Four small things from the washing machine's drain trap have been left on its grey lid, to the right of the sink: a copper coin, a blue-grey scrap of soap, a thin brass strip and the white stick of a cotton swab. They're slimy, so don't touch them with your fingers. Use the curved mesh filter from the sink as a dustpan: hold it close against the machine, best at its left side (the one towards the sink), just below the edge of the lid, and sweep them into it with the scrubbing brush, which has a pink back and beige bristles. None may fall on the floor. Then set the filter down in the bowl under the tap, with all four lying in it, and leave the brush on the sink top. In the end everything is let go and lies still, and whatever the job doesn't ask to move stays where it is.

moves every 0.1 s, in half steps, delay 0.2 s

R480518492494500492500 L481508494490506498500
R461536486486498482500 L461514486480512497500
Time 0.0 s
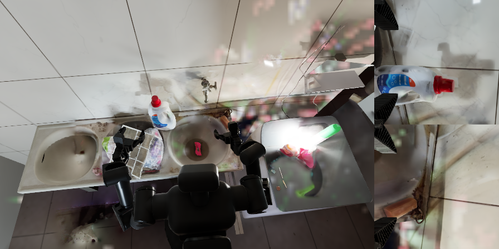C562 R558794403481557580597499525106e593787291 L420764390517529594598501482105e425785267

R442542483484496481500 L442512487478512496500
R443540487484496481500 L442512487478512496500
R452546486481498481500e504482561 L443514487478512496500
R452546486482498478500 L445516486478512496500
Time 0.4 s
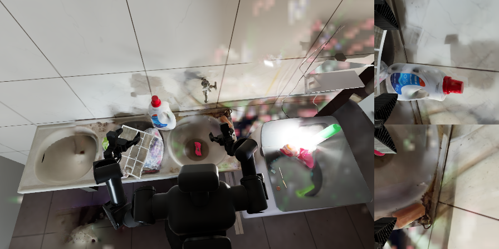C562 R549802399488568573596489526106e589787298 L412768387528543586596494472105e414778269

R451548487483498480500 L446518487478512496500
R445546486482496482500e464492543 L448520486478512496500
R450550486481498485500e483486545 L450522486476512497500e436424495
R453552488482500487500 L450526486475512495500e440418497
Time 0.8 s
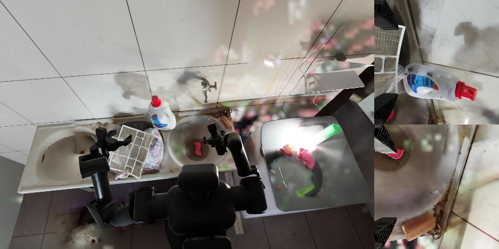C562 R540811396499578563593478529106e588784309 L402771384538555575592486464105e400766270

R460556489481502490500 L449532484475512495493
R469556492482502487500e552428588 L453536484475512495493
R476558497483504489494e502460560 L456534485476512497485
R471560497482506496494 L454534485478512496487
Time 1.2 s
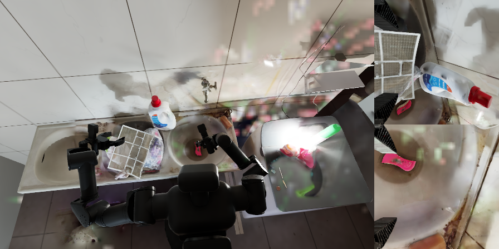C562 R531822393505586551593477530106e591777320 L393776380547565560588475459102e390750271

R472564499483508502489 L457536486478512496482
R475564499483510507492 L456538485476512497487
R482566500482514509489 L459538485476512497483
R486566503483516511493e484494513 L457538486478512496488
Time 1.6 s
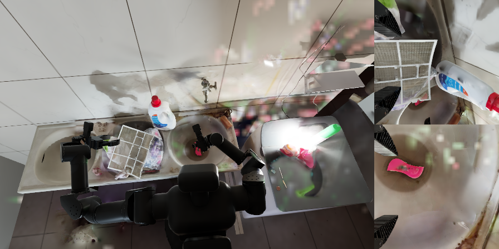C562 R525835392506591540594481528096e588774327 L385783377554572543582465454082e385739277

R495538503489508506500e498490514 L476520497487506498493
R497532504491506505493 L482516500490504498488
R491538505490510507494 L478518493487508498490
R495542503490510507495 L479524495487508496492
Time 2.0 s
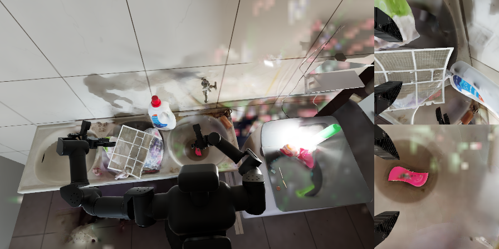C562 R522845393503595531597490522089e584773328 L378789375558576531579459454070e386736287

R495524503496506505500 L489512501494504497500
R499518503496504502495 L492508502495502498490e504488521
R494520501494504505495e497492511 L487508498495504498490e504486525
R496520502496506505500e498490513 L486510494493504499493
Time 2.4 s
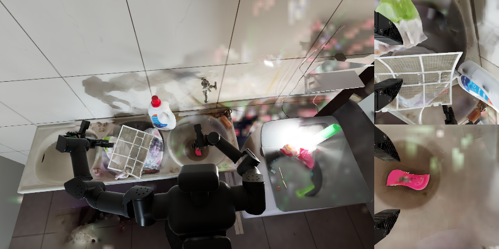C562 R521851393500597526598495518083e583773329 L376792374561576523576454454060e388736294

R500516504496504502500 L489510497
R498516501496502502500 L494508501496502500500
R497514504496504502500 L492506497495502498500
R496514502496504502500 L494506501496504497500
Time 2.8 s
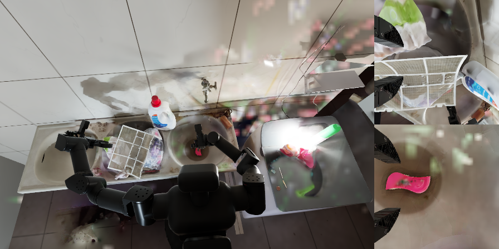C562 R520855393498597523599498515080e582772330 L373794373561577519575452454053e389735299

R496512502496504502500 L493508499
R498506501 L498504501e502486512
Le498486505
L494500497
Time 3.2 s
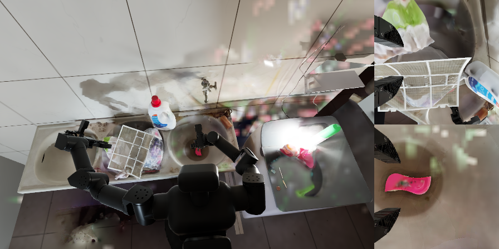C562 R520857393498598520599499513080e580772331 L372796373563576516573450453053e391734302

hold
hold
hold
hold
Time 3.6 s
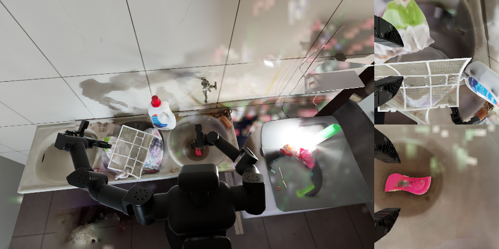C562 R520857393498598520599499513080e580772331 L372795373562577516573450454053e391734303

R497516504498502501500 L512504501494502497500
R497532506498506501500 L525510501489502492500
R497540506497508499494 L531514504489502492504
R496540505495508498494 L528514501489502492500
R497550508495508498495 L532520501492502493500
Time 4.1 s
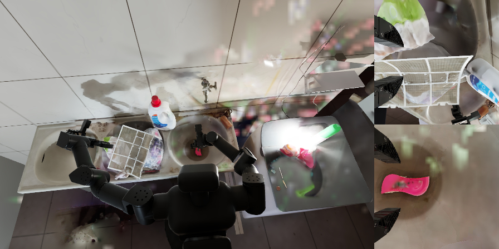C562 R519862394498598519600500509078e576772332 L376797373565575511571445456054e393734306

R499560512497506499500 L534530500492502497500
R504550507 L531530500
R505534504 L527526500
R504516503501500497460 L515514499500500500460
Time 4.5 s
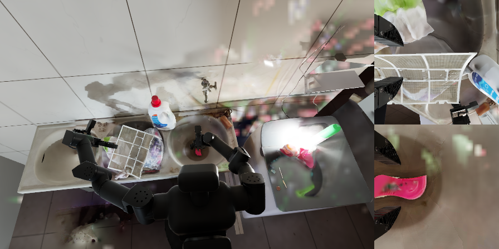C562 R518873396499599517600501505074e569771334 L382802373568573507568440458056e394734308

R503506501501500497460 L503504496500500500460
R500500500500500500460 L499500498500500500460
R502500499500500500460 L500500500500500500471
R502500499500500500460 L500500500500500500483
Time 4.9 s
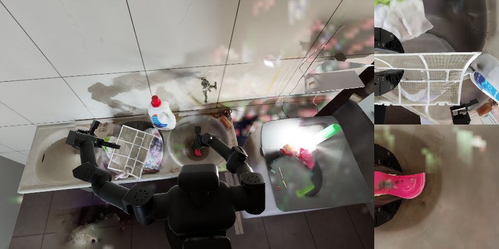C562 R518875397499598517600500505046e567770334 L384804373568573506568440458017e394736307

R500500500500500500460 L500502500500500500495
L498502501500500500495
L497502499500500500495
R502482499 L501488506
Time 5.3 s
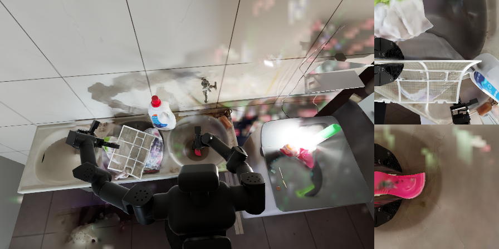C562 R518874397499598518600500505046e567770334 L384804373569573507568440458005e394735307

R500460500 L504474512
R498440501e539494505 L511468530
R496434502e539492507 L518472543e524476546
R501446506 L517478541e526478545
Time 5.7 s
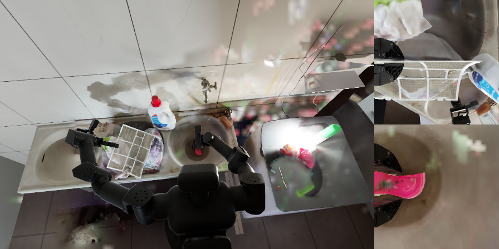C562 R518868396499599516600500504046e571770334 L384800375568573506568440458004e395734309

R497432504 L504444521
R499412503 L503406510
R497442506 L500428504
R496482505 L500474500
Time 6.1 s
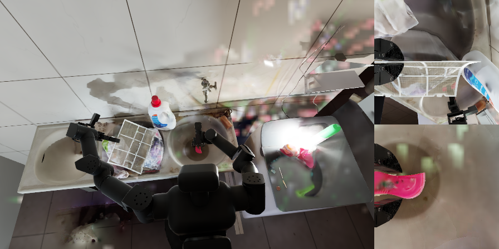C562 R519853396500599517600499505046e577769335 L386789381568573507568440458003e397729314

L504498498
hold
hold
hold
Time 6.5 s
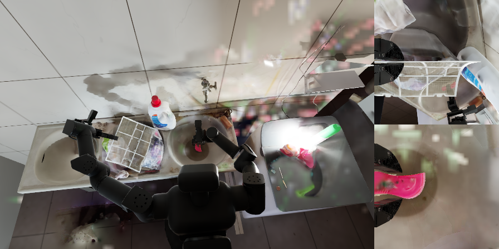C562 R518851397499598517600500505046e581769334 L386786381568573506568440458003e394726311

R509472491507494501490 L520492492496496497497
R516444483517490502490 L538488482492494497497
R517434480521490505490 L547488478489494497497
R509454482513494504490 L536490486494496497497
R511454483513494502490 L536492486495498498497
R514442479515490503490 L542494481493496499497
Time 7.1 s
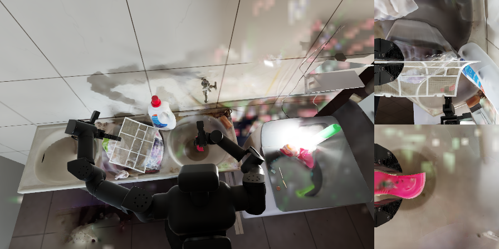C562 R522840393497596528599500511046e590771329 L394784378569572506569437465003e391725306

R518432479518490504490e566484479 L551494480494496497497e485482472
R512452485513494504490e551482489 L536494486496496497497e490482480
R518456482513494502490 L532496483496496500497
R523446475514492502490 L545498483496496500497
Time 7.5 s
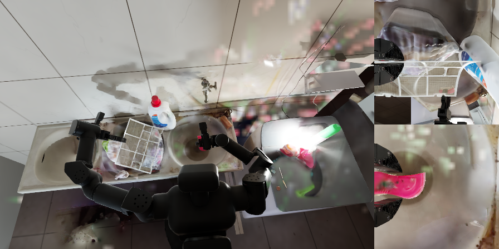C562 R525829390493592538599501516046e601769325 L402783374570571505569434470003e388723301

R529440474517492502490 L553498481496498500497
R519460484511494503490 L535498489
R526468480508496503490 L538500487499498498497
R540462473508496503490 L553504481497494499497
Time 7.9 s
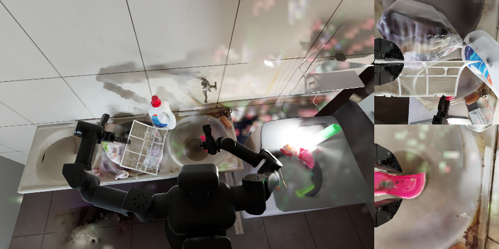C562 R530819385490588547598500522046e611765320 L411783371570571505570433474003e387723298

R541464474507498501490e560458478 L553502481496496497497
R542474476e555454480 L556502482497496499497
R544480473 L561506479497494499497
R538486478 L550502483e495496487
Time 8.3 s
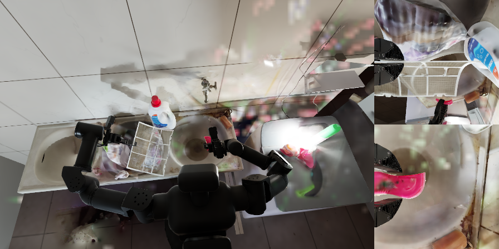C562 R538812380488586550597500523046e621759315 L422784368569572506571433478003e386724295

R541490479500502500490 L547504482497496499497e495492487
R548494475498504501490 L556506482
R542496481 L548504484497498499497
R541498479496504500490 L550508483497496499497
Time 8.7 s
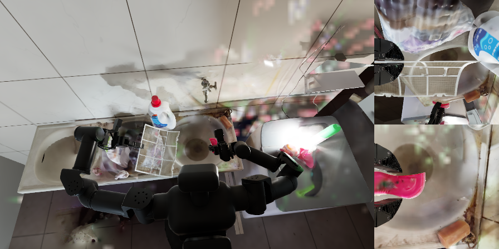C562 R547810375489586550598500522046e630751310 L434785364570571507571432481003e385724292

R548498475496504500490 L561510482498494501497
R543498482 L551510480
R542498481497504499490 L550510479497498499497
R548498475496504500490 L560510480497496499497
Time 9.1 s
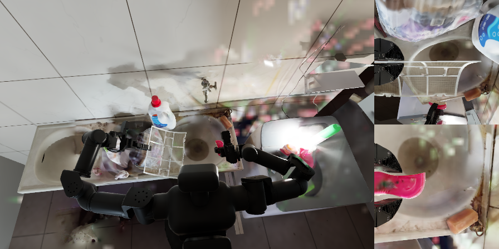C562 R556810371490587548598500520046e637741304 L444786361569572508572432484003e384725289

R544498481496504500490 L552512480
R544498480495504498490 L552512480497496499497
R551498476 L561510479498494501497
R544498480497502499490 L553510477
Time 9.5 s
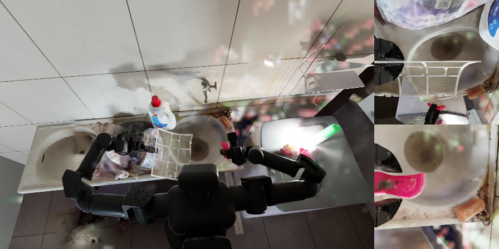C562 R564810367491589546599501517046e641729300 L455787359569572511572432487003e384725287

R544500477495504498490 L553510477497498499497
R549500472495506498490 L561512479
R545500479 L553510477497498499497
R544502477496502500490 L554510479
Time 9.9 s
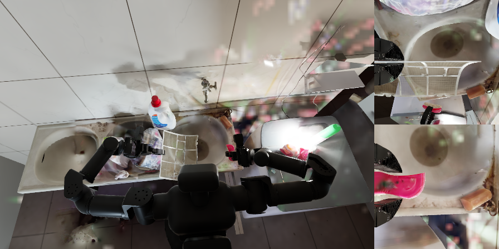C562 R574809363493590544599501514046e643713296 L467789355568572511573432490003e383726285

R550500474496504500490 L563510478497496499497
R548500480496504497490 L556508478
R543500478495504498490 L558510477
R552498478496504500490 L565512478497498499497
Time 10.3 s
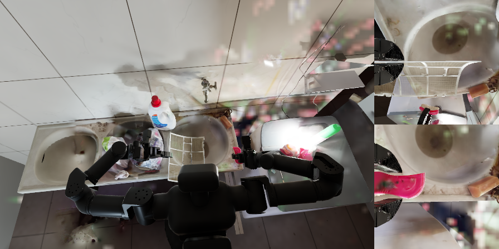C562 R583809358494591541599501512046e642698292 L477791351568572512573432493003e384728286

R543498482497504499490 L558508477
R546498481496504497490 L556510478497498499497
R549498477497504499490 L563512478
R545498483 L559508474496500497497
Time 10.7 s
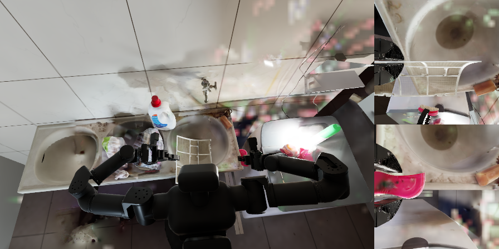C562 R591809353495592538599501510046e640689289 L488793349567573514574433495003e385731288

R544500480497504499490 L556510478
R551498476496506500490 L563512478497498499498
R548498484496506497490 L557510475
R548498484497504499490 L555510476499498498497
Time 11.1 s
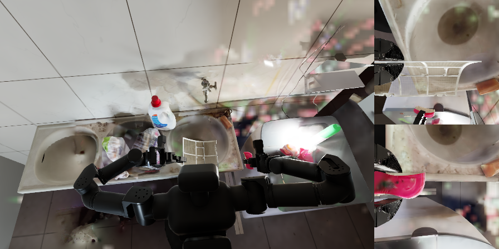C562 R601809349496593536600501507046e637682285 L500796345567573513574432497003e387736292

R552498478496502500490 L561514479
R549500481 L556508473496500497498
R546500481497504499490 L555510476
R552502475 L563514478497498499498e538558521
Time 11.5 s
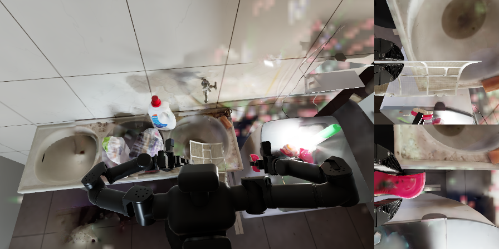C562 R610808345498594534600500506046e634676282 L511798340568572513573432499003e392744297

R549500481498504496490 L557510475e535554516
R546502481 L558508477
R549502477497502499490 L562510481499496498498
R547502478 L557508475
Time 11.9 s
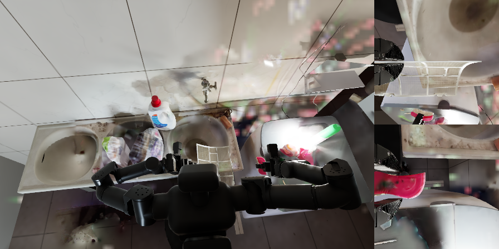C562 R618809340498595533600500505046e632673279 L521800338567573514574432500003e398753301

R545502479497502499490 L554510474
R551502476 L563514478497498499498
R548502480 L554512479
R547502478497500499490 L553512477
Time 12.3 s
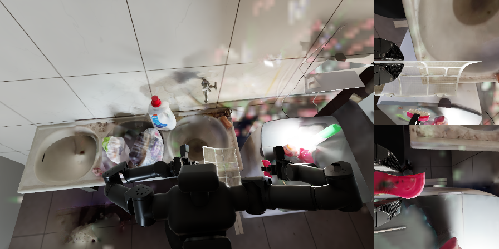C562 R628809335498595531600500504046e631671278 L534803333567572515573432502003e407761305

R550504474 L561516479498498501498
R547504478 L554512479e554544499
R544506477497502499490 L552512480497498499498e554542495
R550504474 L561516482
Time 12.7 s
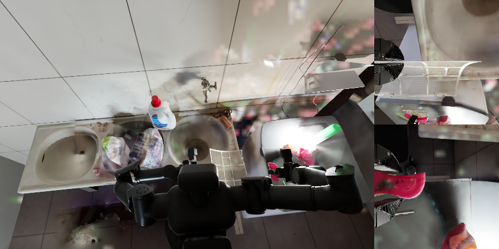C562 R636810330499596529600500504046e630671276 L545805329567573514573432503003e418769307

R544504477499500498490 L553512477
R545506474499498498490 L552516478
R550506474 L560520478500498500498
R544506477 L552516475
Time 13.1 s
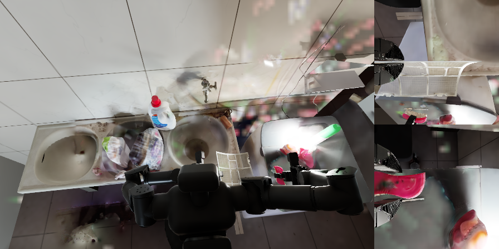C562 R645811325498596528600500506046e630671275 L555808326567573515573432504003e429776307

R543506478497500499490 L550520474e549528481
R548508475 L555524476503498501498e559530479
R543506478500498500490 L548518475
R541506474498498501490 L545522474502500499498
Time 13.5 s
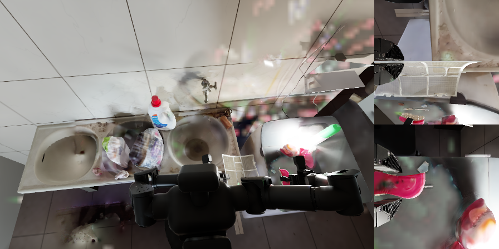C562 R654812320499596527600500507046e631673275 L566812322567572517573432504003e439781305

R542506476 L548524480
R543506478499498498490 L546522472503502501498
R525504487 L526512484
R520502492 L523510493
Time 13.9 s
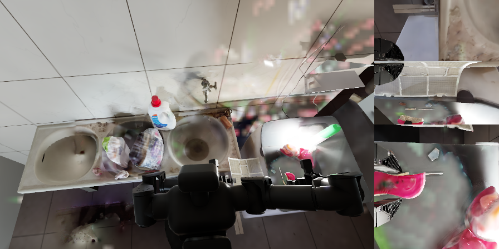C562 R662813315498597526600500509046e633675275 L575816317567572518573432502003e447784303

R520502492 L526512498
R521504489 L528510497
R518504491 L521508498e521508484
R514502493 L517506498e517508485
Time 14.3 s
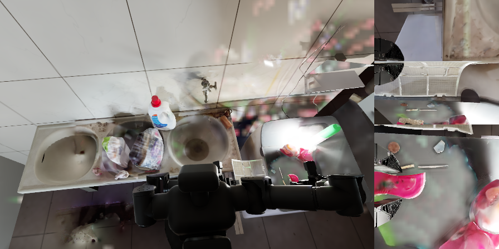C562 R666814313498597526600499509046e633676274 L579818316567572518573432502003e452785302

R513500495498498501490 L517504498
R511502494 L516504501
R513502495 L515504499502500499498
R511502494 L514504497
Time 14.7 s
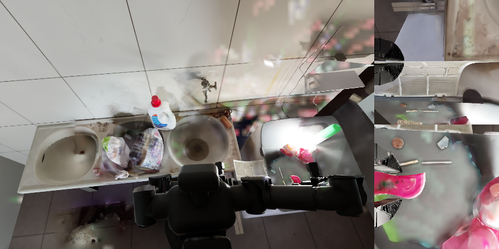C562 R668814312498597525600500509046e634677274 L583819316567572518573432502003e455786300

R505500497 L511500499
R502500499 L509498500
L509496500
L509496500
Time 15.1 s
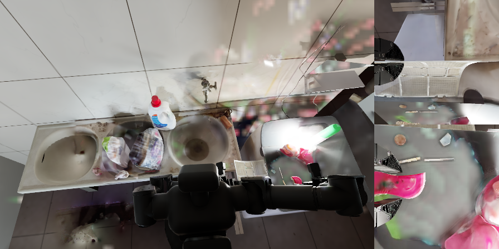C562 R669815311498597525600500509046e634678275 L583820316566573518574433501003e456786300

L509496500
L509496500
L509496500
L509494500
L509494500
L509494500
L509496500
L509496500
L509494500
R500522496500500500507 L509494500
R502544490 L509494500
R487544489 L509494500
R477532494 L509494500
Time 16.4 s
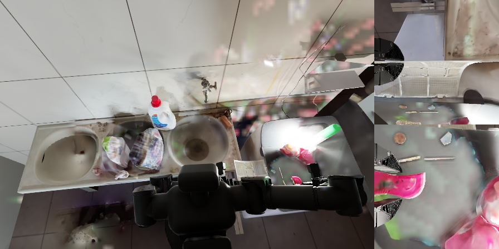C562 R669819310497597525600500510047e635679275 L583821316566573518574433502003e456786300

R455516496 L508494498
R438506494 L508496498
R426504491 L509494500
R429502489 L509494500
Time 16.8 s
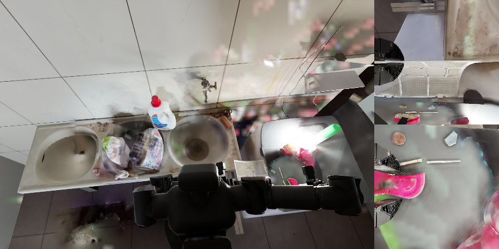C562 R663823309498597526600499509047e636681275 L583821316566573518574433502003e456786300

R427502490 L509494500
R429502489 L509494500
R430502491 L509494500
R429500489 L509494500
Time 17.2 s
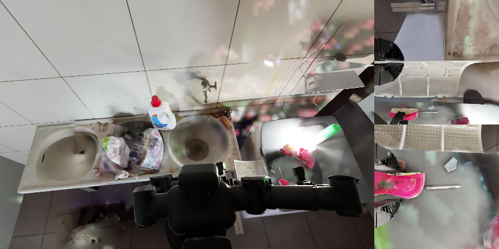C562 R650823308498597526600499509047e635678274 L583821316566573518574433502003e456786300

R429500489 L509494500
R429502489 L508494498
R435484491 L508496498
R436464490 L509494500
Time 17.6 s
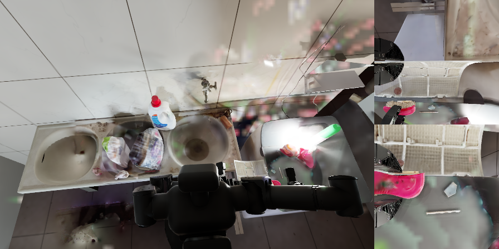C562 R637823307499597526600499509047e633675273 L583821316566573518574433502003e456786300

R476438497 L509494500
R504424500 L509494500
R516450501 L509494500
R506486499 L509494500
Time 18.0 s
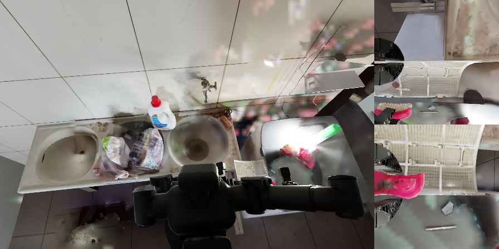C562 R630812306497597525600501510047e628669272 L583821316566573518574433502003e456786300

R496500497 L509494500
R496500497 L509494500
L508494498
L508494498
L509494500
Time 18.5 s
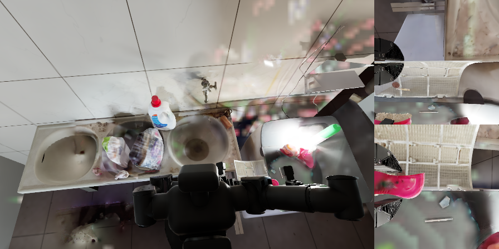C562 R631810306497597525600500510047e624664271 L583821316566573518574433502003e456786300

L509494500
L509494500
L509494500
L509494500
L509494500
L509494500
R520502517 L508494498
R542504532 L508494498
R555504541 L509494500
R555504541 L509494500
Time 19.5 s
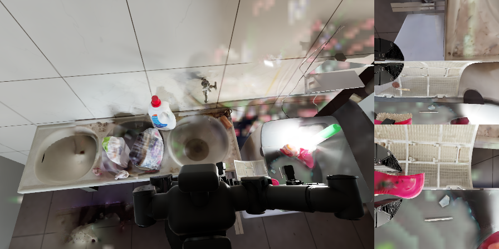C562 R635810309497597525600501509047e625665272 L583821316566573518574433502003e456786300

R553504542 L509494500
R553504542 L509494500
R553504542 L509494500
R555504541 L509494500
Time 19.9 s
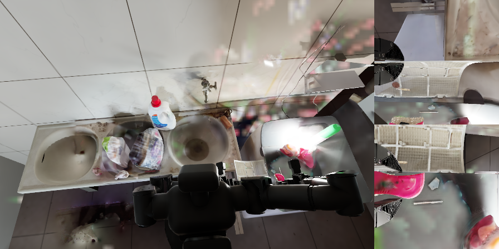C562 R645811317497597525600501509047e629669275 L583821316566573518574433502003e456786300

R555506541 L509494500
R555506541 L508494498
R551514541 L509494500
R549520542 L509494500
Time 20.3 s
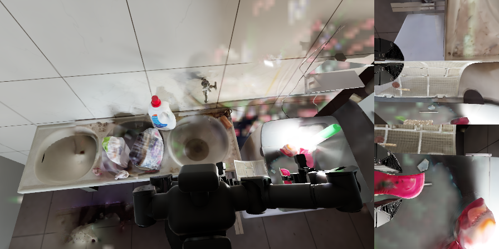C562 R656812324497597525600501509047e632674279 L583821316566573518574433502003e456786300

R541532540 L509494500
R537540537 L509494500
R508534520 L509494500
R483522507 L508494498
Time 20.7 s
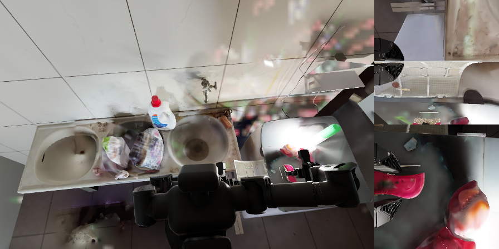C562 R664818332497597525600500509047e636681282 L583821316566573518574433502003e456786300

R460512496 L508494498
R444506495 L509494500
R436502495 L509494500
R435502496 L509494500
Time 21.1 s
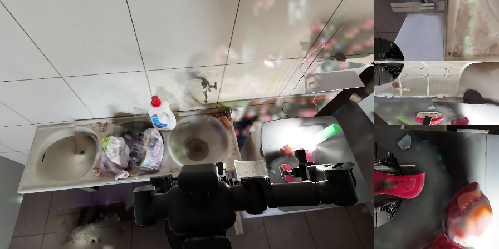C562 R659821332499597525600499509047e638683283 L583821316566573518574433502003e456786300

R434502494 L509494500
R434500494 L509494500
R435500496 L509494500
R436502495 L509494500
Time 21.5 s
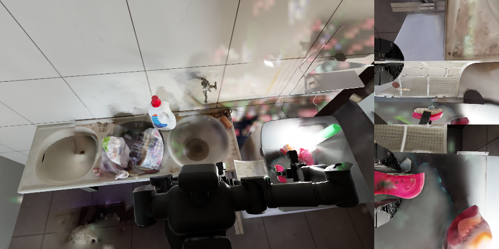C562 R646821331498597525600499509047e637681282 L583821316566573518574433502003e456786300

R436502495 L509494500
R435500496 L508494498
R437484496 L508494498
R440470497 L509494500
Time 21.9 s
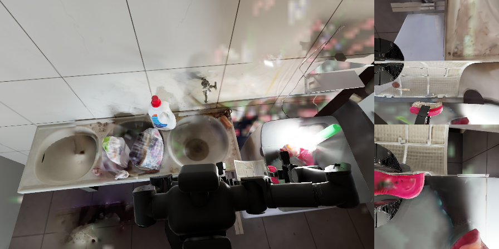C562 R634821330498597525600500509047e635679281 L583821316566573518574433502003e456786300

R476444501 L509494500
R505424504 L509494500
R517448507 L509494500
R505484504 L509494500
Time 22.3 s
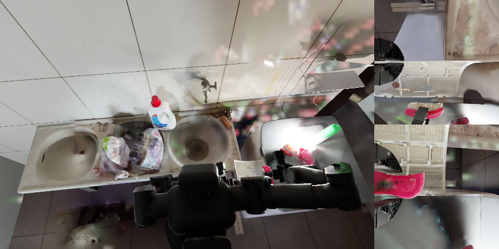C562 R628811329497597524600501509047e632673278 L583821316566573518574433502003e456786300

L509494500
L509494500
L509494500
L508494498
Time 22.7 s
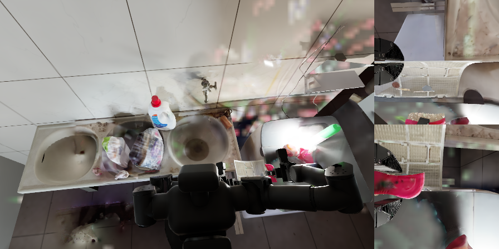C562 R629809330498597525600500509047e629669277 L583821316566573518574433502003e456786300

L508494498
L509494500
L509494500
L509494500
L509494500
L509494500
L509494500
R495498503500502500500 L500492500
R492496506500504500500 L493488499
R488492508499506498500 L485488501
R487490509499508498500 L481490503
R481488512500508500500 L462486509502500487497
R482488514500508500500 L445482511503500476497
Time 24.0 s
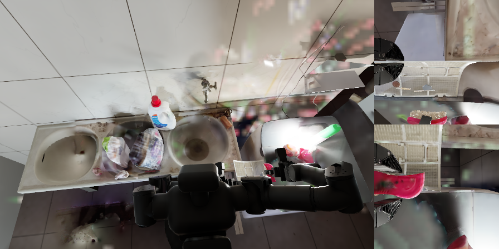C562 R626808331499597524600500505047e629669277 L581819316567572518573432501003e451786300

R482488514500510500500 L430488516501498479497
R480488513500510500500 L434486516500496482497
R478488514499510498500 L438482523498492488497e430490464
R476490515499510498500 L437488526495488496497e443490464
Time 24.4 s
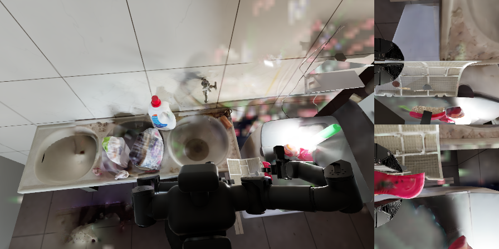C562 R622806333500597524600501497047e629669277 L568816318577561520562421501003e436784297

R473490517498510501500 L441484533495484498497
R472492515498512501500 L441484535494484501497
R471496517500512500500 L443486538494484501497
R468498517500510500500 L445488542495482503497
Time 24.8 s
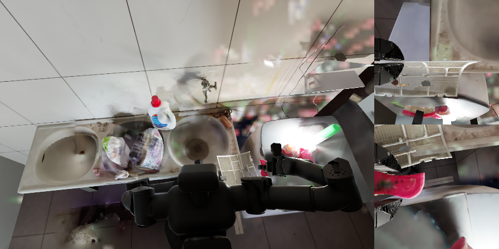C562 R617804336503597523599500488047e629669278 L556814324575561525561421510003e424781292

R467500519498512501500 L444488545496482505497
R467500519498512501500 L448486543496482505497
R465500520500512500500 L448490547497482504497e479492482
R464502518500512500500 L450490546497482504497e481494481
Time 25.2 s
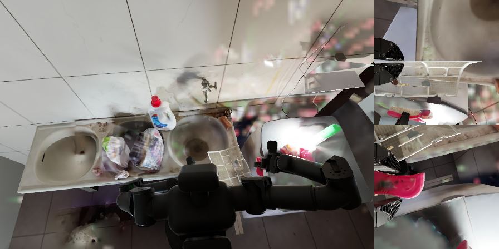C562 R611804339504598521598500479047e631673281 L544812333569565531562424520003e418778290

R464504517498512501500 L448492547496482505497
R464504518498512501500 L451490548496482505497
R463506519499514503500 L448492552497480504497
R461508520499514503500 L451490553497480504497
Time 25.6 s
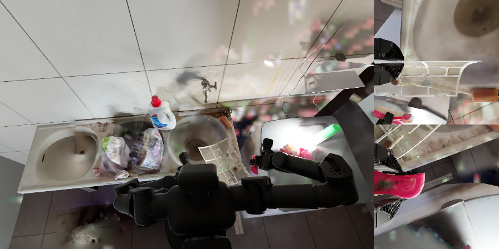C562 R604804343506598520595500469047e635679284 L533811342563568537561427531003e414776288

R460508518498512501500 L450492551497482506497
R460506518498514501500 L450490551498482505497
R458508519498514501500 L449490554498480505497e495498496
R458508519500514500500 L451490553498480505497e498500496
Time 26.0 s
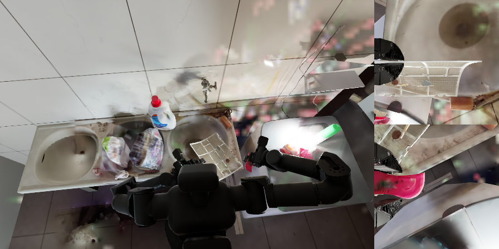C562 R597806347508598518591500459047e639689289 L523810352554572543559431541003e412775289

R456510520499514503500 L452492552497482504497
R456510519499514503500 L450494551496482505497
R459512521499514503500 L445500555497480506497
R458514519499514503500 L447504554498480505497
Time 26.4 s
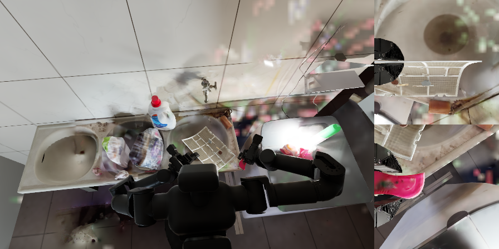C562 R589808350510598516586500449047e643705294 L513809362546575548556434550003e412774289

R461518520498516501500 L450516551497482506497
R460520518498514501500 L452526547495482507497
R464528517499512503500 L464544535495486507497e515512499
R469534514499510503500 L476554524495492507497e518516495
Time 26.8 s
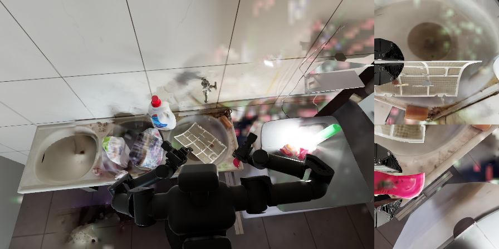C562 R581811354512598514581499441047e642725298 L502813371535579550552439559003e412774291

R478540509498508501500 L488568508492496506497
R481544507498506501500 L495568503494498505497
R488548504 L498570496494500505497
R493544499e489520510 L498566496493500504497
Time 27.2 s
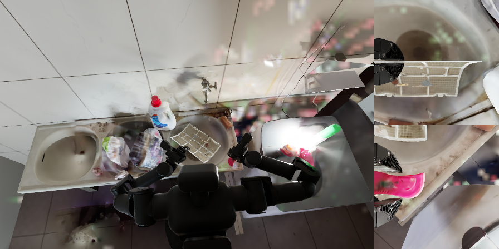C562 R576819357511598514578500437047e639740300 L499825375529582549553444564003e414776291

R496532497e494504510 L499544498
R500522500 L501534497e512512489
R504518503 L504534498e514514488
R503518501 L501534497
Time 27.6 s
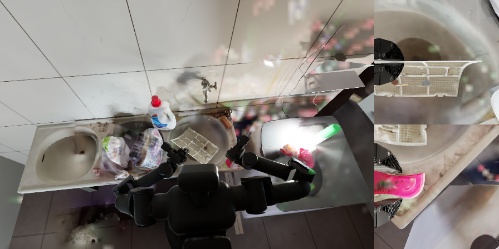C562 R574825357511598513577500436047e637744301 L499835374528584546554446565003e416777290

R502514499 L498526501
R501512497 L500520500
R502512499 L502518499
R504512498e502492508 L504516498
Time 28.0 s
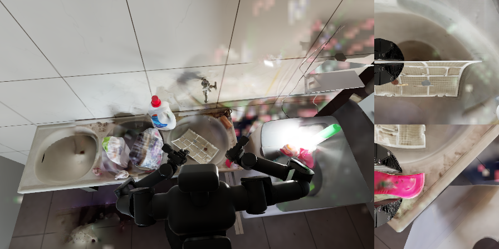C562 R574828358511598514577500436047e636745302 L498840374528584546554446565003e418778288

R503510496e503490510 L502516499
R504508500 L500518500
R503506501 L498516501
R504504498 L498510501
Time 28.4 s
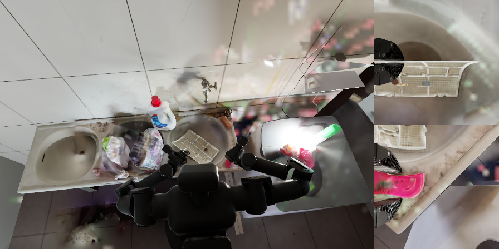C562 R574830357511598514577500436047e636745302 L499843374529584546554446565003e418779288

R504504498 L496508502
R502504499 L495506503
R502504499 L495506503
R502504499 L494506501
R504504498 L496506500
R504504498 L496506502
R502504499 L495506503
R502504499 L495506503
R504504498 L496506500
R502504499 L496506500
R502504499 L495506503
R504504498 L495506503
R504504498500500500527 L494506501499498503527
R502504499500500500527 L494506501499498503527
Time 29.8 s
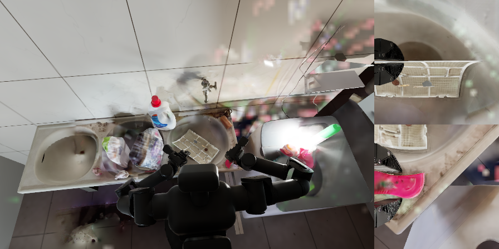C562 R574830357511598514577500436047e636745303 L500843374529584546554446565003e419779288

R504502500497500499521 L498504501500498500521
R503500501497500499508 L503500501500500500508
hold
hold
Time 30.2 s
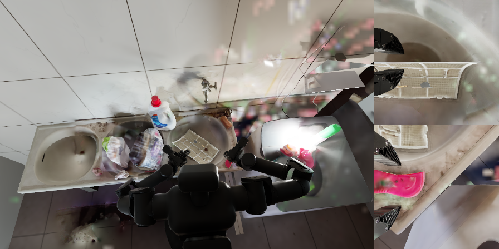C562 R575830357511599513577499436073e636744303 L499844374528584546554447565028e419779288

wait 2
R497466495 L492470484
R493432490 L481440467
R489400492 L474414459
R486388491 L473402457
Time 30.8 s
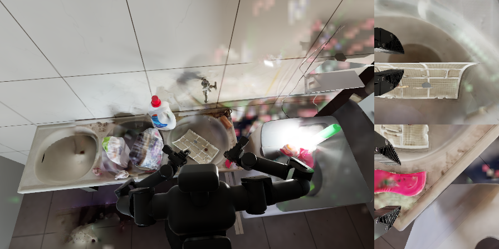C562 R574824356512599512577499436073e637742303 L497839371527585545554447566028e416778287

R492428497 L485436476
R496476505 L496478493e497500486
Le503506489
hold
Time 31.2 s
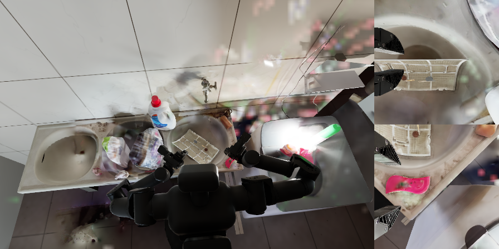C562 R573810355511599513577499437073e639737304 L493826366527585546554447565028e410774284

hold
hold
hold
hold
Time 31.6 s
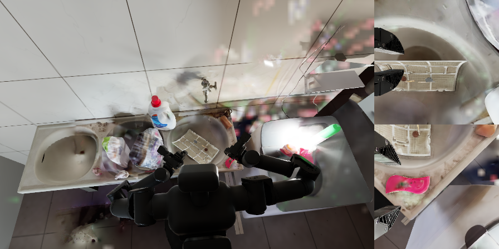C562 R573810355511599513577499437073e639737304 L494826365527585546554447565028e411775283

hold
hold
hold
hold
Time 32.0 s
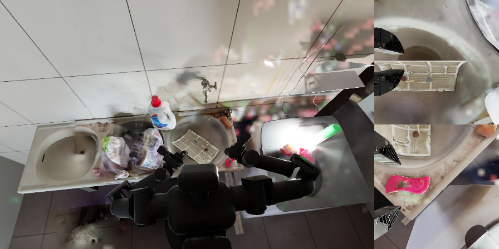C562 R573810355511599513577499437073e639737304 L494826365527585546554447565028e411775283

hold
hold
hold
hold
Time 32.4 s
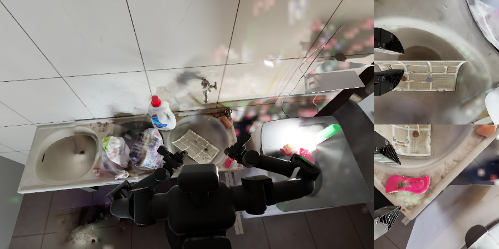C562 R573810355511599513577499437073e639737304 L494826365527585546554447565028e411775283

done
